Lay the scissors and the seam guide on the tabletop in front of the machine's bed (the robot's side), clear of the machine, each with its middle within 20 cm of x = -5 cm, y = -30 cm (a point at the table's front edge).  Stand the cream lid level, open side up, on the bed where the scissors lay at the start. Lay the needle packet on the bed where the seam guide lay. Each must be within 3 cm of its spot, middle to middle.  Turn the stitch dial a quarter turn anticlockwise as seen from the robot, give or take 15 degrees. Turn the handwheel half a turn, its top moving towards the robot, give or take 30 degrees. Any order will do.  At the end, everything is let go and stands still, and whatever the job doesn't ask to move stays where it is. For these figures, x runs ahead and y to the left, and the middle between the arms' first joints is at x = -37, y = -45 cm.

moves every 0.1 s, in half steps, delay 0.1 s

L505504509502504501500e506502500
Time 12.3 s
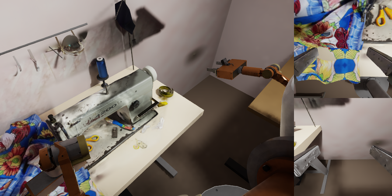C545 R596664483436535568573502568084e705651377 L430664321477595522569500572084e479659260

R500506496 L519516529506516500500e522508498
R500506496 L538532556511530500500e546514499
R500504496 L557542578517542500500e567518499
R500506496 L575544594525548503500e585520497
R501506498 L589542602528548505500e597518493
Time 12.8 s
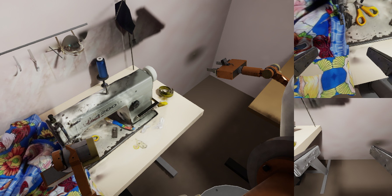C545 R596664483436535568573502568084e705651377 L441671338484589542588493547084e493662260

L597536603531546508500e604514494
L597526597532544511500e606508492
L593518586532536512500e602502491
L580506575532528512500e594498490
L568502557526522510500e580494493
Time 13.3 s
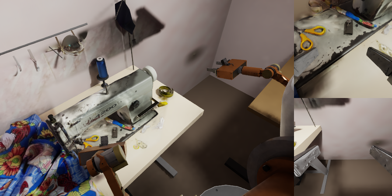C545 R596664483436535568573502568084e705651377 L465677364496571570599496510084e517665259

L549498539520514510500e561494494
L528498522513506505500e536496495
L512502507e514498497
hold
hold
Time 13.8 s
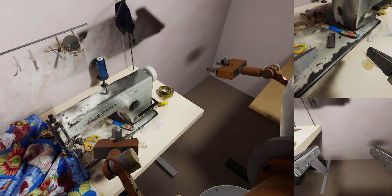C545 R596664483436535568573502568084e705651377 L473676370498563577600500503084e527664258

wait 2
L484500519e462504509
L449500553e399508521
L439498557e390506523
L465496529e443500514
L490498505
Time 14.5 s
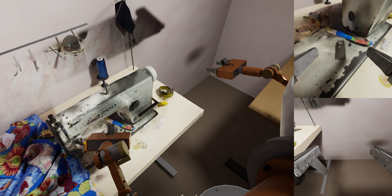C545 R596664483436535568573502568084e705651377 L464677378497563577600500503084e514665260

hold
hold
hold
L500506511500498500460
L498514521498496499460
L499516523500496500478e469500492
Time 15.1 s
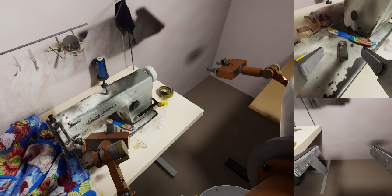C545 R596664483436535568573502568084e705651377 L463679380497564576600499505049e512665261

L499514523500496500493e460500482
L498508510
L498512506
L499520508e476498484
L500522506e470498477
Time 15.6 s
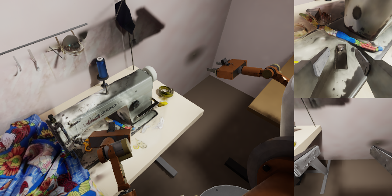C545 R596664483436535568573502568084e705651377 L464681384496564577600499507043e508664260

L497522501
L498514499
L500504500500500500466
L500500500500500500466e488498491
L501500498500500500486e487498490
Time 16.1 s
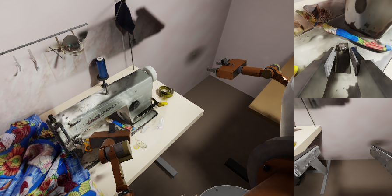C545 R596664483436535568573502568084e705651377 L464684385496564577600499506023e504664257

L498500499499500502486
L500500500500500500486
L517470485
L531440469
L521462480
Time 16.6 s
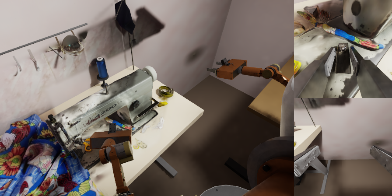C545 R596664483436535568573502568084e705651377 L466678381495564577600500506023e503664256

L504492495e489498489
Le487498490
hold
hold
hold
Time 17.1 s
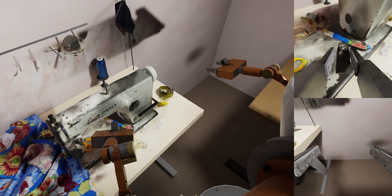C545 R596664483436535568573502568084e705651377 L467677381496564577600500506023e503664254

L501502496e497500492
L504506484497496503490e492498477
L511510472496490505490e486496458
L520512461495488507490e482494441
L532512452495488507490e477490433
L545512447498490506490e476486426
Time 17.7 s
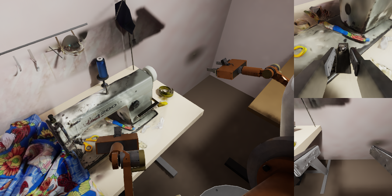C545 R596664483436535568573502568084e705651377 L471679374488566574599503514023e500663245

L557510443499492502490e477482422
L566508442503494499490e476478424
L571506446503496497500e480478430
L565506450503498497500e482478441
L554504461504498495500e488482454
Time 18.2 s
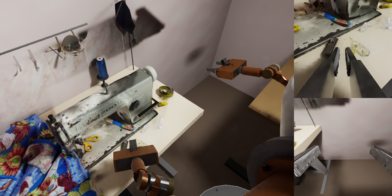C545 R596664483436535568573502568084e705651377 L488680360483564575598501522008e494658226

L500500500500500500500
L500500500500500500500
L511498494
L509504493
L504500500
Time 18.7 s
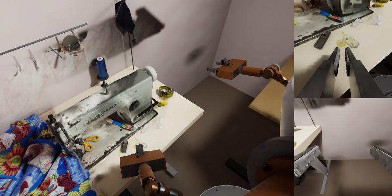C545 R596664483436535568573502568084e705651377 L492681357483564575598500521008e492656221

hold
L490500503500508500530
L478500506500516500530
L472500506500516500511
L474498507500516500500
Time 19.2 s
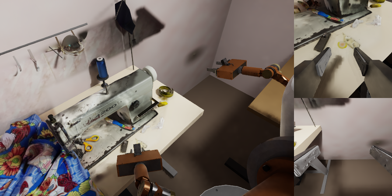C545 R596664483436535568573502568084e705651377 L490681358489564576599499515038e485654221

L485498505500510500500
L486500503500508500500
L485500505500512500500
L481500505499512502500
L481500503499510502500e465484501
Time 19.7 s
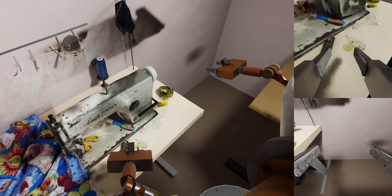C545 R596664483436535568573502568084e705651377 L485680360498564577600499504038e471649221

L484500502500508500500e472484500
L486500503500508500500
L490500503500506500500
L490498503500506500500
L490500503500508500500
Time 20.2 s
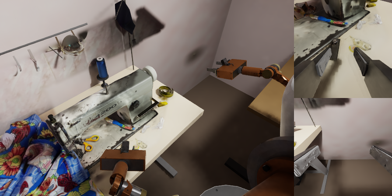C545 R596664483436535568573502568084e705651377 L481680361504563577600499496038e462645222

L490500503500506500500
L491500501500504500500
L493500502500504500500
L493500502500504500500
L496500500498504499500
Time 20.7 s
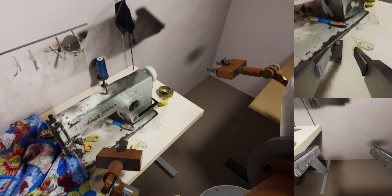C545 R596664483436535568573502568084e705651377 L478680361507563577600499491038e457642222

L496500500498504499500
L495500502
L494502500500504500500e496498499
L496500500
L497500501500502500500
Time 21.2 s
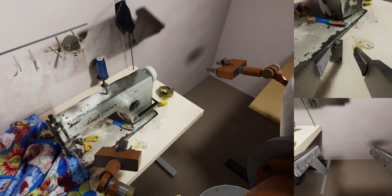C545 R596664483436535568573502568084e705651377 L478681361511564576599499487038e454640223

L496502500
L496502500500504500500
L496500500
L496498500500502500500
L498500499500504500500
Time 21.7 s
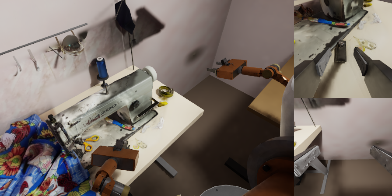C545 R596664483436535568573502568084e705651377 L476680362512563576599499485038e451638223

L496500500
L496502500
hold
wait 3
L502508505
L504514512
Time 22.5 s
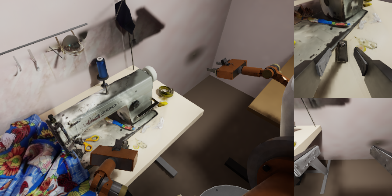C545 R596664483436535568573502568084e705651377 L475680362513563576599499484038e450637224

L502516512
L504514512
L503512508
L502510505
L501514503
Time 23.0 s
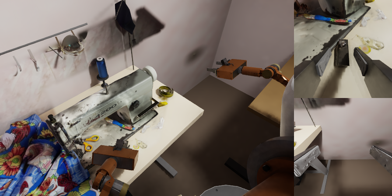C545 R596664483436535568573502568084e705651377 L476684365513564576599499484038e451639226

L501514503
L501508503
L500502500500500500470
L500500500500500500470
L502500501500500500485
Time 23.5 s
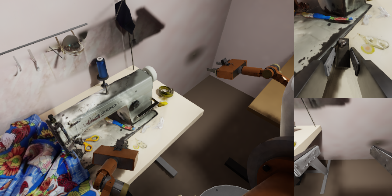C545 R596664483436535568573502568084e705651377 L476686365513563576599500484024e452639226

L500500500500500500485
L500500500500500500485
L511478494
L522456487
L514470493
L503494497
hold
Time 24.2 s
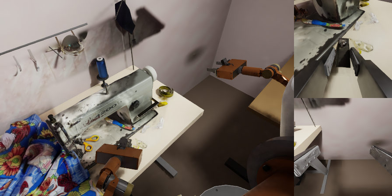C545 R596664483436535568573502568084e705651377 L480681364513564576599500483024e453640226

hold
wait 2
L507500503e508508501
L530500505502498501490e543530500
L554498506506492500490e590558495
L561496503507484498490e631570489
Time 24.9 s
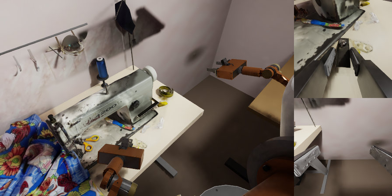C545 R596664483436535568573502568084e705651377 L483681365511563577599501485024e460644226

L555496496505478498490e662570487
L543498485501470498490e683558484
L526500472497466497490e686538485
L511502461494466498490e671518486
L503506460493470497490e636504489
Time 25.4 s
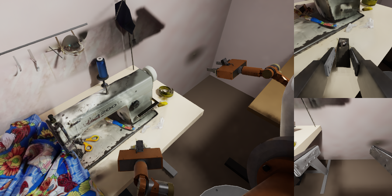C545 R596664483436535568573502568084e705651377 L493680361492562578599500510024e501658223

L503508471494482498490e582498494
L503504488498494499490e532498495
L503502499
hold
hold
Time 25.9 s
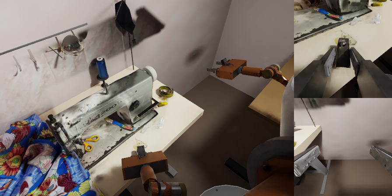C545 R596664483436535568573502568084e705651377 L493681356484564575598500522024e518658221

hold
L500510500
L500520500
L501524498
L500522500
L498514499
L498506499500500500523e489500496
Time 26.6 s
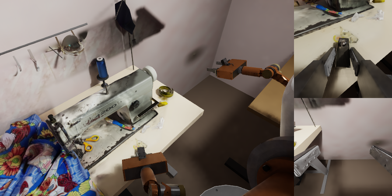C545 R596664483436535568573502568084e705651377 L494685356484564575598500521024e518658220

L500502500500500500523e488500497
L500500500500500500509
hold
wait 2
L486464503
L472428506
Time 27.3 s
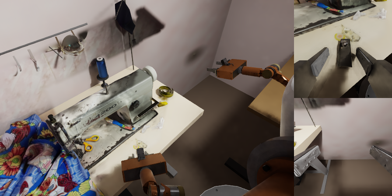C545 R596664483436535568573502568084e705651377 L492684356484565575597499522046e517658220

L481452505
L495488502
hold
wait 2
L470502505499490502500e502504512
L394504512500464504500e507514543
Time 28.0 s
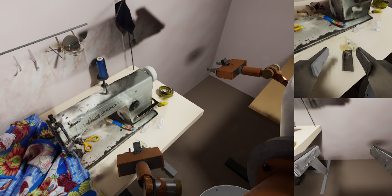C545 R596664483436535568573502568084e705651377 L489677357482564575597500523046e513660225

L322502509502436505500e514520574
L304498500506426502500e520522592
L332498490506434500500e519516589
L397498487504456500500e511508560
L465498495502484501500e505504526
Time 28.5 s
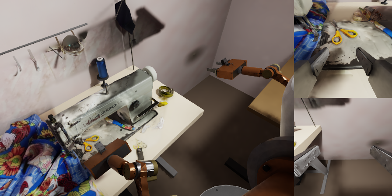C545 R596664483436535568573502568084e705651377 L447678356444562556571500571046e516663241

L494498500
hold
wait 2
L492502510
L484504518
L481504521e450500508
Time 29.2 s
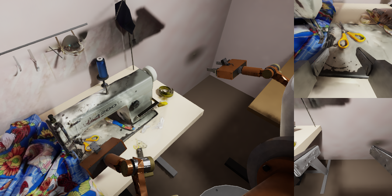C545 R596664483436535568573502568084e705651377 L443678358442561554568500573046e515664245

L482504519e443500503
L481506516
L482506519
L482506519
L486506514e467498506
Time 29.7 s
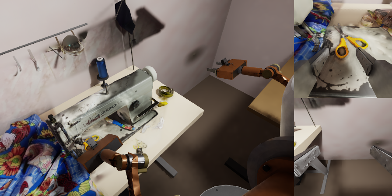C545 R596664483436535568573502568084e705651377 L439680362442561554568500573046e507664247

L492510510e470498499
L491516505
L497520503
L497520501
L497510501500500500469
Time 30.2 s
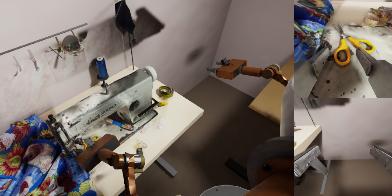C545 R596664483436535568573502568084e705651377 L436684364442561554568500573046e503664247

L499500502500500500469e490498498
L500500500500500500485
L500500500500500500485
L500502500500498500485
L537472504
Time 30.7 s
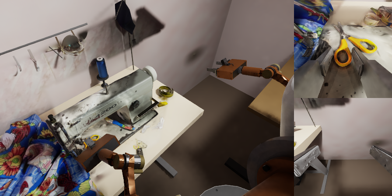C545 R596664483436535568573502568084e705651377 L436684364441561554568500574031e503664248

L575440510
L550460509
L514490503e491500501
Le484498496
hold
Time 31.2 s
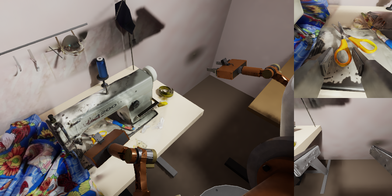C545 R596664483436535568573502568084e705651377 L445677365441561553567500574031e506664250

hold
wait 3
L504502500499500497490e496500500
L523510496498494495490e492500503
L542518491495486491490e490498509
L559520482493482491490e488498515
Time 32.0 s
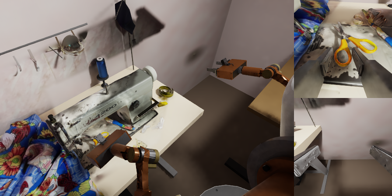C545 R596664483436535568573502568084e705651377 L451680364442565549563498578031e504664251

L569520471493476491490e486498514
L572518460491470494490e484498518
L571510451494468500490e484496519
L567504440497466503490e485496516
L557496437501466509490e488496515
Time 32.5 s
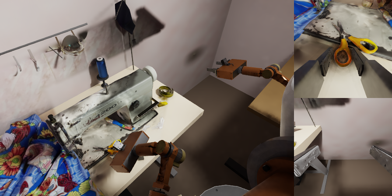C545 R596664483436535568573502568084e705651377 L467683354434569530541500591031e501663255

L550490438504470512490e489498513
L537488444504474512490e489498511
L526488456505480510490e492498510
L514492475504488506490e496498505
L506496491e499500502
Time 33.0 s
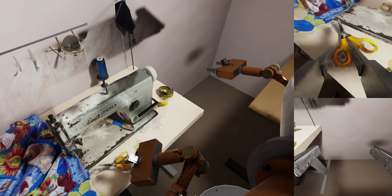C545 R596664483436535568573502568084e705651377 L479681339423563514517500598031e499663258

hold
hold
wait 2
L500512500
L500522500
L500524500
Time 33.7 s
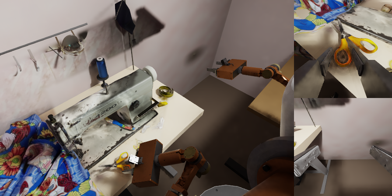C545 R596664483436535568573502568084e705651377 L479682339422562513516499599031e499663258

L500522500
L501516498
L499506497500500500514
L500500500500500500514
L500500500500500500505
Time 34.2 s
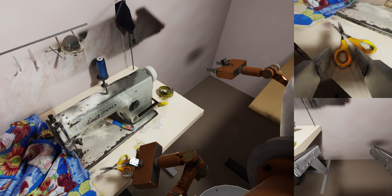C545 R596664483436535568573502568084e705651377 L478686339422562513516499599044e498663257

hold
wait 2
L492462510
L484424518
L489450513
L496488505
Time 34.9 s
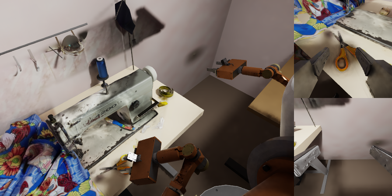C545 R596664483436535568573502568084e705651377 L477677341422561513517499599044e497662261

hold
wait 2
L497500507499502502500e497500501
L486504525501506503500e492498503
L471508547503512503500e483498504
L458510567502518505500e477496508
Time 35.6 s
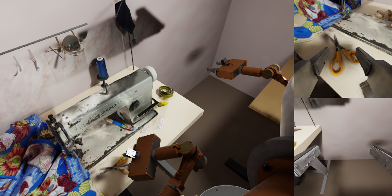C545 R596664483436535568573502568084e705651377 L475677345422561517520498598044e496662262

L446510582503522508500e471494512
L437510593505524509500e467492513
L430508595503524508500e466492515
L429504599503526510500e464490516
L428502596505526510500e463490513
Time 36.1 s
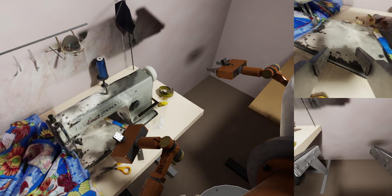C545 R596664483436535568573502568084e705651377 L460680369424554536541498591044e488660265

L429500586505526509500e465488512
L433498577503524508500e468490511
L442498565503520508500e471490512
L453496553504516506500e477490510
L464496537502512505500e482492508
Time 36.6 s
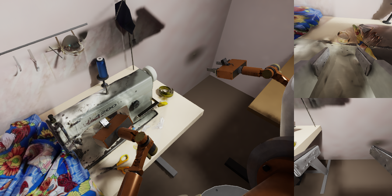C545 R596664483436535568573502568084e705651377 L443680390430547554561499579044e480658268

L479496520501506503500e490496505
L493498508e497498503
hold
hold
hold
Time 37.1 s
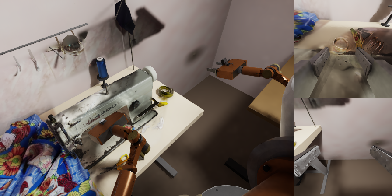C545 R596664483436535568573502568084e705651377 L439680394432545557564499577044e477656270

hold
L489502506500500500510
L480504512500500500510
L477504515
L477502515
L482502512
L485506511
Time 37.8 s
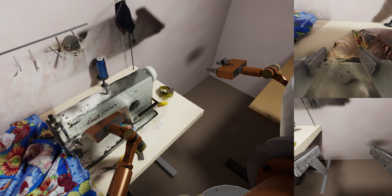C545 R596664483436535568573502568084e705651377 L434681398432545557564500577053e475655272

L485508511
L485508511
L487506510
L489506506
L491508507
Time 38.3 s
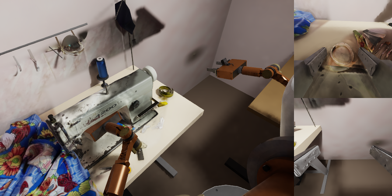C545 R596664483436535568573502568084e705651377 L430683400432545557564500577053e474654274

L491510507
L493508506
L497504503
L497500501500500500476
L500500500500500500476
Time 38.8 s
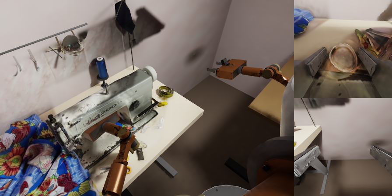C545 R596664483436535568573502568084e705651377 L428685401432545557564500577047e473654275

L500500500500500500491
L500500500500500500491
L500500500500500500491
L500478500
L500456500
L499470502
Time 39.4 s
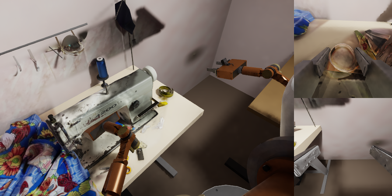C545 R596664483436535568573502568084e705651377 L428680402432545557564500577040e473654275

L500494500
hold
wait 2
L497502490500494500490e508504501
L493504463500478500490e531512504
L492506428500460500490e556520505
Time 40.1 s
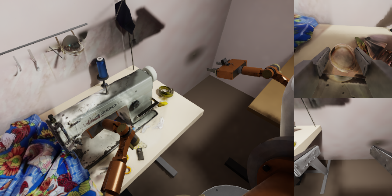C545 R596664483436535568573502568084e705651377 L426679399429545554560500580040e474654276

L500506403500450500490e572524507
L510506392500448500490e579524507
L515506403500454500490e569518506
L518506438500470500490e545510505
L509504478500490500490e518504503
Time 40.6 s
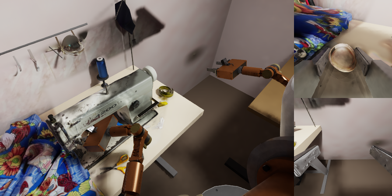C545 R596664483436535568573502568084e705651377 L427680375413545520522500598040e490659277

hold
hold
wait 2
L500510500
L500520500
L501516498
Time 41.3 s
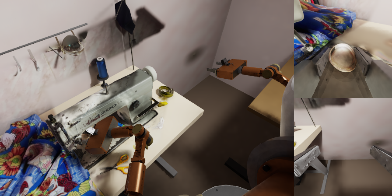C545 R596664483436535568573502568084e705651377 L428682373412544517519499598040e492659277

L500506500498500499514
L500500500500500500512
hold
hold
hold
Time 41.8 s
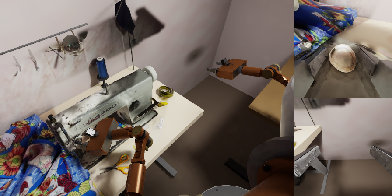C545 R596664483436535568573502568084e705651377 L428683373412545517519500598052e493660277

hold
L535474494
L567446488
L543466493e506500502
L512494498e488498502
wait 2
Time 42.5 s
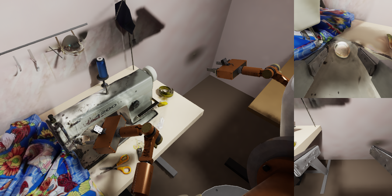C545 R596664483436535568573502568084e705651377 L437677371412545517519500598052e495660274

hold
L497502486e499502487
L496506451501502503500e493510446
L496506408502506507500e489514392
L497502372501510509500e487508347
L509496351500514506500e488496317
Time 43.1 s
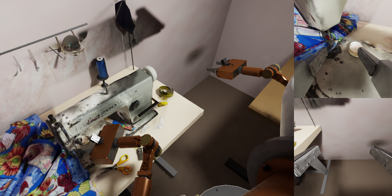C545 R596664483436535568573502568084e705651377 L436677354411541522523499597052e493660255

L522482347500518506500e489476309
L532470354500520506500e491458311
L537468375497518503500e495448339
L531466405498514499500e494450379
L520480443500508500500e496466429
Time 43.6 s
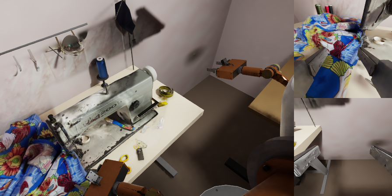C545 R596664483436535568573502568084e705651377 L442669322414537535537499593052e491654216

L508492480e498486473
L501500496
hold
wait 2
R480494490485498505500
R458488481468494509500
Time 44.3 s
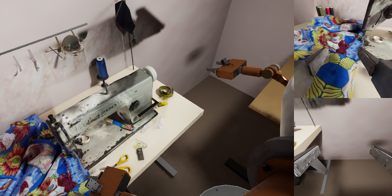C545 R595664482436537567573504568084e704652378 L444667317415537537540500592052e490650208

R452484481465494512500
R453482482467494513500
R452484479466494510500
R453484482466494510500
R452482481465494512500
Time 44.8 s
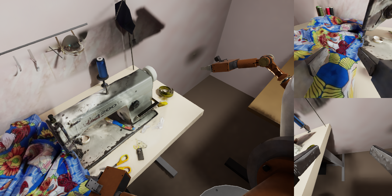C545 R582661476427550547567537565084e692658390 L444667317415537537540500592052e490650208

R450482480465494512500
R452484481466494510500
R452484481466494510500
R452482481465494512500
R454482480467494513500
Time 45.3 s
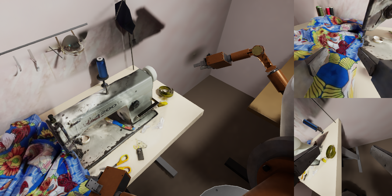C545 R569656470419554525558563551084e677662401 L444667317415537537540500592052e490650208

R453484482466492510500
R453484482466492510500
R453482482465494512500
R456486481465494512500
R456486481466494510500
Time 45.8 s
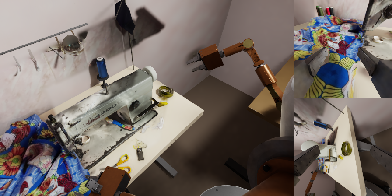C545 R557653465413549502548582530084e663663409 L444667317415537537540500592052e490650208

R454486480466494510500
R458486481465494506500
R460488482463494501500
R459488484465494497500
R462488483464494494500
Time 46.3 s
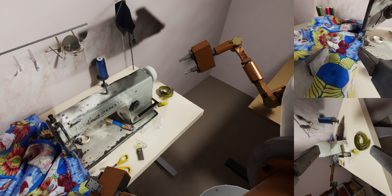C545 R546650460412544482544590502084e650662414 L444667317415537537540500592052e490650208

R464486483464494494500
R461486485465492495500
R461488485465492495500
R464488483464494494500
R464488483464494494500
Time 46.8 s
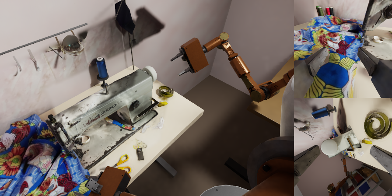C545 R537648456416540463550584477084e637659420 L444667317415537537540500592052e490650208

R464490483465494495500
R464490483465494495500
R465490484464492494500
R465488484464492494500
R464488483465494495500
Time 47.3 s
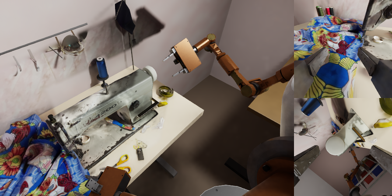C545 R527645452421529446556568454084e625655423 L444667317415537537540500592052e490650208

R464490483465494495500e472486511
R465490484464494494500e475484514
R468490488465494495500
R472492489474494496500
R478494491479496498500
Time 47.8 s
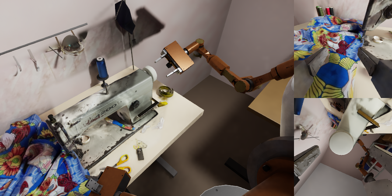C545 R518643448425513435562548438084e617651426 L444667317415537537540500592052e490650208

R490498494487498499500
R491496494490498498500
R489496496488498497500
R489496496490498498500
R489496496490498498500e501498509
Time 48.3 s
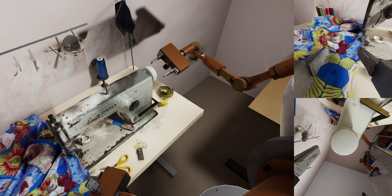C545 R514642446427506432564538434084e614649426 L444667317415537537540500592052e490650208

R489496496490498498500e503498510
R491498496490498498500
R493498497492498499500
R496498499
hold
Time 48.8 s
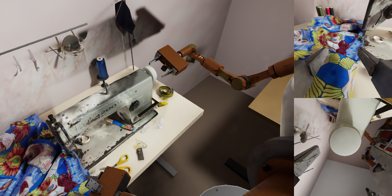C545 R512641444429501430567532432084e613648427 L444667317415537537540500592052e490650208

hold
hold
R485502483
R473504470
R480502479
R487500484
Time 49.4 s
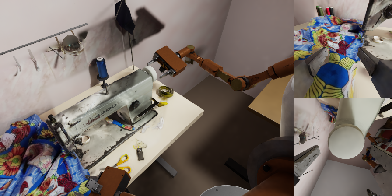C545 R509641440428500430566531432084e611648425 L444667317415537537540500592052e490650208

R485500483
R489500489
R491500490
R489500489e504502501
R489500489e505502504
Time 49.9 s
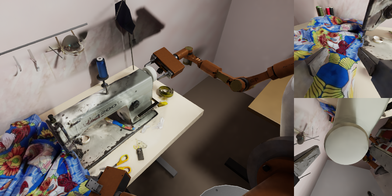C545 R505641437428500430566532432084e610648423 L444667317415537537540500592052e490650208

R496500494
R493500495
R492500493
R492500493
R492500493
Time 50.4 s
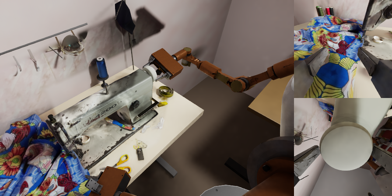C545 R504642436428500430566531432084e610648423 L444667317415537537540500592052e490650208

R493500495
R497500497500500500488
R498500499500500500488
R497498501500500500492e506502507
R500498500500500500492e507504505
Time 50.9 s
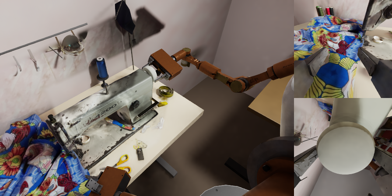C545 R503642435429501430567531432082e610648423 L444667317415537537540500592052e490650208

R500500500500500500492
R497500501532500532490
R498500499563500564490
R500500500570500568490
R499500502572502569490
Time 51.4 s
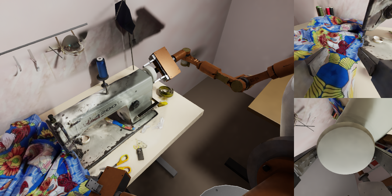C545 R503642435429501430546575453082e612648425 L444667317415537537540500592052e490650208

R498500499571500571490
R500500500571500571490
R500500500572500569490
R500500500570500568490
R500500500570500568490
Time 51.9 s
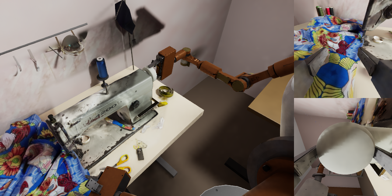C545 R503641436428500430488599513082e614649426 L444667317415537537540500592052e490650208

R498500499572500569490
R500502500571500571490
R500502500571500571490
R497500501572500569490
R499500502570500568490
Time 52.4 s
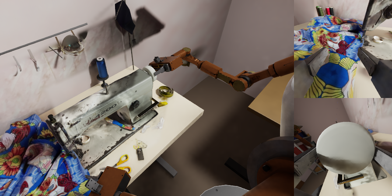C545 R503641435429500430434531568082e615649428 L444667317415537537540500592052e490650208

R500502500570500568490
R498502499572502569490
R499502502540502540490
R499502502508500507490
hold
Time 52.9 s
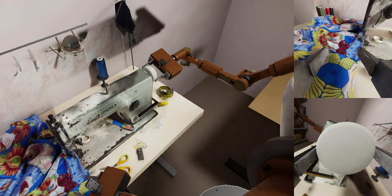C545 R503640435429500430434468568082e616649429 L444667317415537537540500592052e490650208

hold
hold
R497502501500500500514
hold
hold
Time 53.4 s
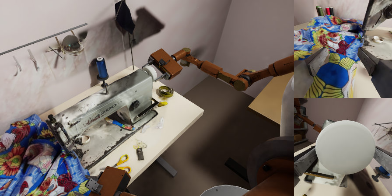C545 R503641435429500430434469568084e617649430 L444667317415537537540500592052e490650208

hold
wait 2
R522500520
R544502541
R548500547
R529500529
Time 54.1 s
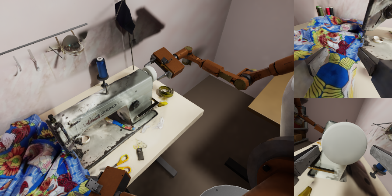C545 R508641441428500430434468568084e620651431 L444667317415537537540500592052e490650208

R525518512499508491500
R536536508498516482500
R533550494499520476500
R523560479500524474500
R518558475500524474500
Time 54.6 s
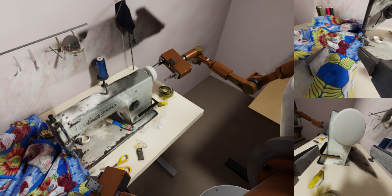C545 R516650443419512442441479578084e632656426 L444667317415537537540500592052e490650208

R518558475498524473500
R518558475500524474467
R518558475500524474467
R517554474499520476487
R515546478499516480500
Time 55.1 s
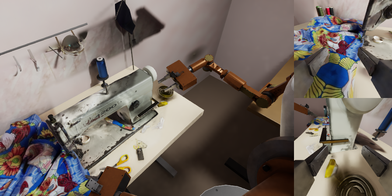C545 R520664437414530459455492589054e643662412 L444667317415537537540500592052e490650208

R513536484500514485500
R507522488499508491500
R506518490498506493500
R506520491499508491500
R506518491499508491500
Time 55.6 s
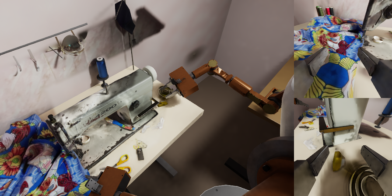C545 R522673434414541469465497593052e648663405 L444667317415537537540500592052e490650208

R505514493500506494500
R505512493500504496500
R505510493498504495500
R502510494500504496500
R502510494500504496500
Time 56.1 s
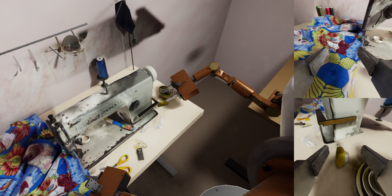C545 R523676432415545473469499595052e649664401 L444667317415537537540500592052e490650208

R504508495500504496500
R501504496
Re505500509
Re505500509
hold
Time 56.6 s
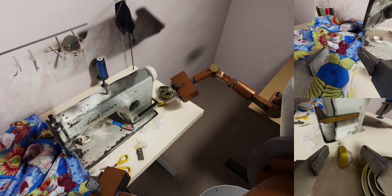C545 R523677430415547474470499596052e650664400 L444667317415537537540500592052e490650208

hold
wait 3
R496510499
R493520497
R493524497
R492522499
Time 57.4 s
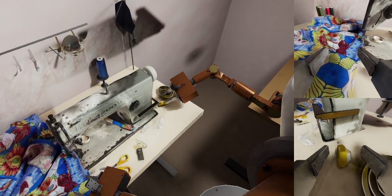C545 R523680431415547475471499596052e650664400 L444667317415537537540500592052e490650208

R494522498
R494522498
R496512499500500500467
R500502500500500500467e505500509
R500502500500500500486e505500509
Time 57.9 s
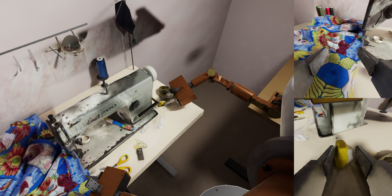C545 R521684430415547475471499596029e650664399 L444667317415537537540500592052e490650208

R501502498500500500493
R500500500500500500493
R500498500500500500493
R515470484
R531440469
R521462480
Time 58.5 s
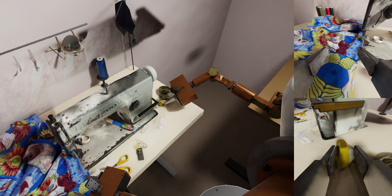C545 R524678428415547475472499596027e652664398 L444667317415537537540500592052e490650208

R504492495
hold
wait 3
R505496472500512500490
R508492443500526500490
R505494448500520500490
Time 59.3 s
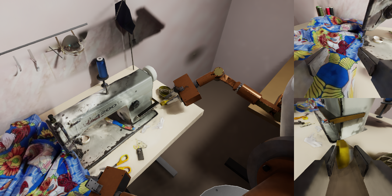C545 R526677424414547481478499598026e655664392 L444667317415537537540500592052e490650208

R489496453498518499490e522494455
R474498447498522499490e515492452
R475498449502520501490
R464498449500518500490
R451500449500518500490e479488455
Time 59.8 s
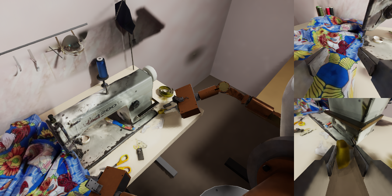C545 R520676408412547499499499600026e657660371 L444667317415537537540500592052e490650208

R452500453500518500490e483492472
R453500456502516501490
R450500452500516500490
R450498452497516501490e470490477
R450498452500516500490e475504514
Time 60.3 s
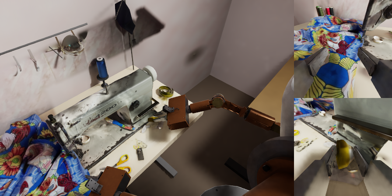C545 R507676395413547513516502599026e649656360 L444667317415537537540500592052e490650208

R449498456504514500490
R452498458504514501490
R452500458502516501490e453508537
R448498458503516499490e440508549
R448500462503516499490
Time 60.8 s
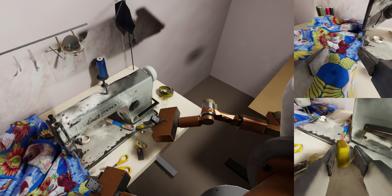C545 R495676384415547526530502595026e639657365 L444667317415537537540500592052e490650208

R442498468504516501490
R438502471502514501490e401488564
R436498477502514501490e393478570
R434500498504510501490
R433506517
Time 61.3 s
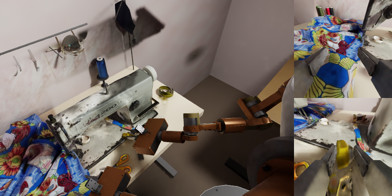C545 R479678376420547537543501590026e617653378 L444667317415537537540500592052e490650208

R435506517502504501490
R441512520
R442514527502504501490
R461516521
R482518512
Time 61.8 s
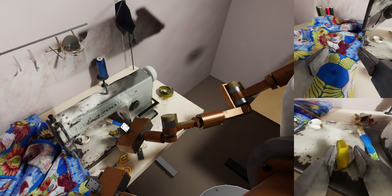C545 R464682382422547541547500588026e598644388 L444667317415537537540500592052e490650208

R493512506500500500520
R498502499500500500520
R500500500500500500507
hold
hold
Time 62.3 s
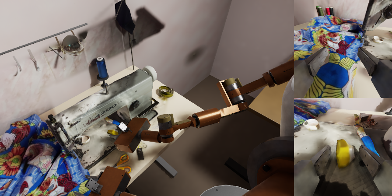C545 R463684383422546542548500588045e596643389 L444667317415537537540500592052e490650208

hold
R516478482
R532458468
R536452463
R535454465
R521474480
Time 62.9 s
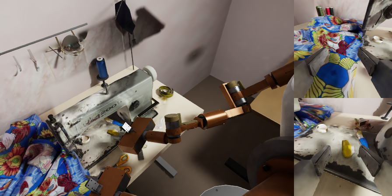C545 R469674376422546542547500588045e599645388 L444667317415537537540500592052e490650208

R507494494
hold
hold
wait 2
R502498505499502502500e502502501
R510496519500508506500e507506503
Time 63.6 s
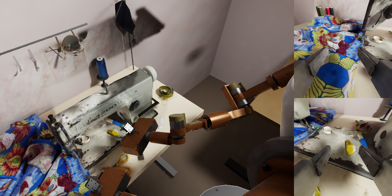C545 R470673374421546541547501588045e601646387 L444667317415537537540500592052e490650208

R523490535501518513500e516512502
R533482547502524522500e525518503
R541472553503526529500e531522504
R550464552504526534500e535522503
R554456547502526538500e536522501
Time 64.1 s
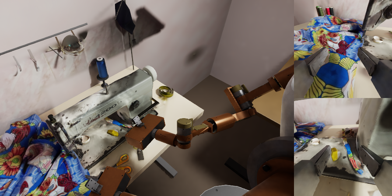C545 R478668386423530557562511578045e606650387 L444667317415537537540500592052e490650208

R556450539501524541500e534520501
R553452529502518539500e533518502
R548456521501512535500e532516502
R540464514500508528500e525512501
R526480506500506517500e513506501
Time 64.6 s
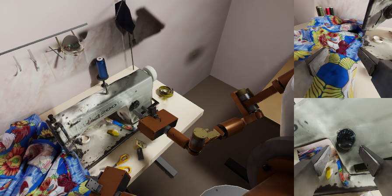C545 R493654395429502571566536566045e615655388 L444667317415537537540500592052e490650208

R508494501500502506500e503502499
hold
hold
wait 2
R491500505496500505500
R485500511490500509500
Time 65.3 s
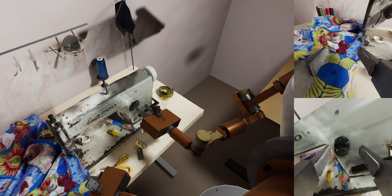C545 R495654395430500572566539564045e616655388 L444667317415537537540500592052e490650208

R484498513489500511500
R486498509492500510500
R489500506493500506500
R494500504
R494500504497500503500
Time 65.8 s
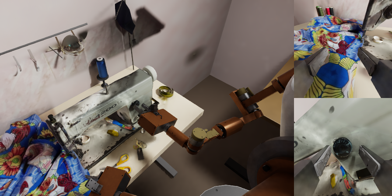C545 R491654397430500572562549561045e614654389 L444667317415537537540500592052e490650208

R491500505495500507500
R490500505495500507500
R490500505493500506500
R494500504
R499500502500500500484
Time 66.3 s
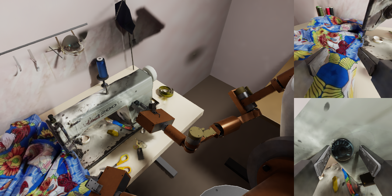C545 R490654399430500572560555558045e613654390 L444667317415537537540500592052e490650208

R500500500500500500484
R498500499500500500494
R500500500500500500495
R500500500500500500495
R500500500532500468505
R500500500564500435500
R500500500568500430500
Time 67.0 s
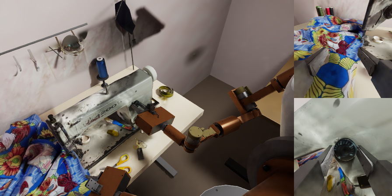C545 R489654398430500571567532567035e612654390 L444667317415537537540500592052e490650208

R500500500568500430500
R500500500568500430500
R500500500568500430500
R500500500568500430500
R498500499569500428500
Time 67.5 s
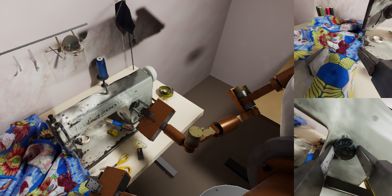C545 R489653399430500571553432551035e611653391 L444667317415537537540500592052e490650208

R498498499539500462520e503500493
R500498500507500494520e506502491
R499500502500500500505
hold
hold
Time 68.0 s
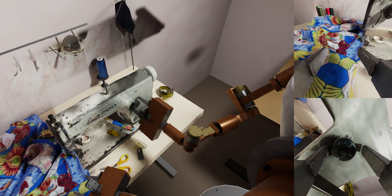C545 R489653399431499572540416538055e612654390 L444667317415537537540500592052e490650208

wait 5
R521500478e515506489
R562500436e541518467
R569502428e547518463
R538504463e524510482
R507500492
R499500502
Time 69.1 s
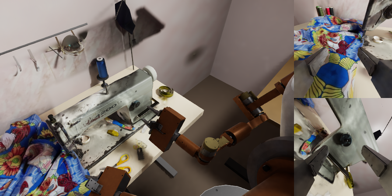C545 R499654387430500571539416538055e618656385 L444667317415537537540500592052e490650208

hold
hold
hold
hold
hold
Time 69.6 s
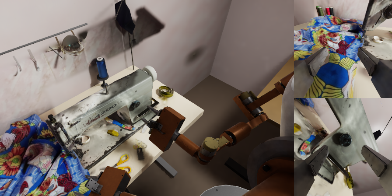C545 R499654387430500571539416538055e618656385 L444667317415537537540500592052e490650208

hold
hold
hold
hold
hold
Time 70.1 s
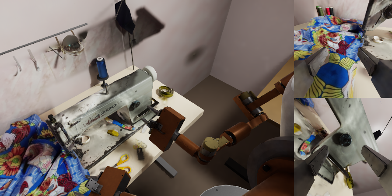C545 R499654387430500571539416538055e618656385 L444667317415537537540500592052e490650208

hold
hold
hold
hold
hold
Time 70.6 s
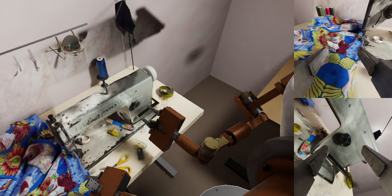C545 R499654387430500571539416538055e618656385 L444667317415537537540500592052e490650208

done
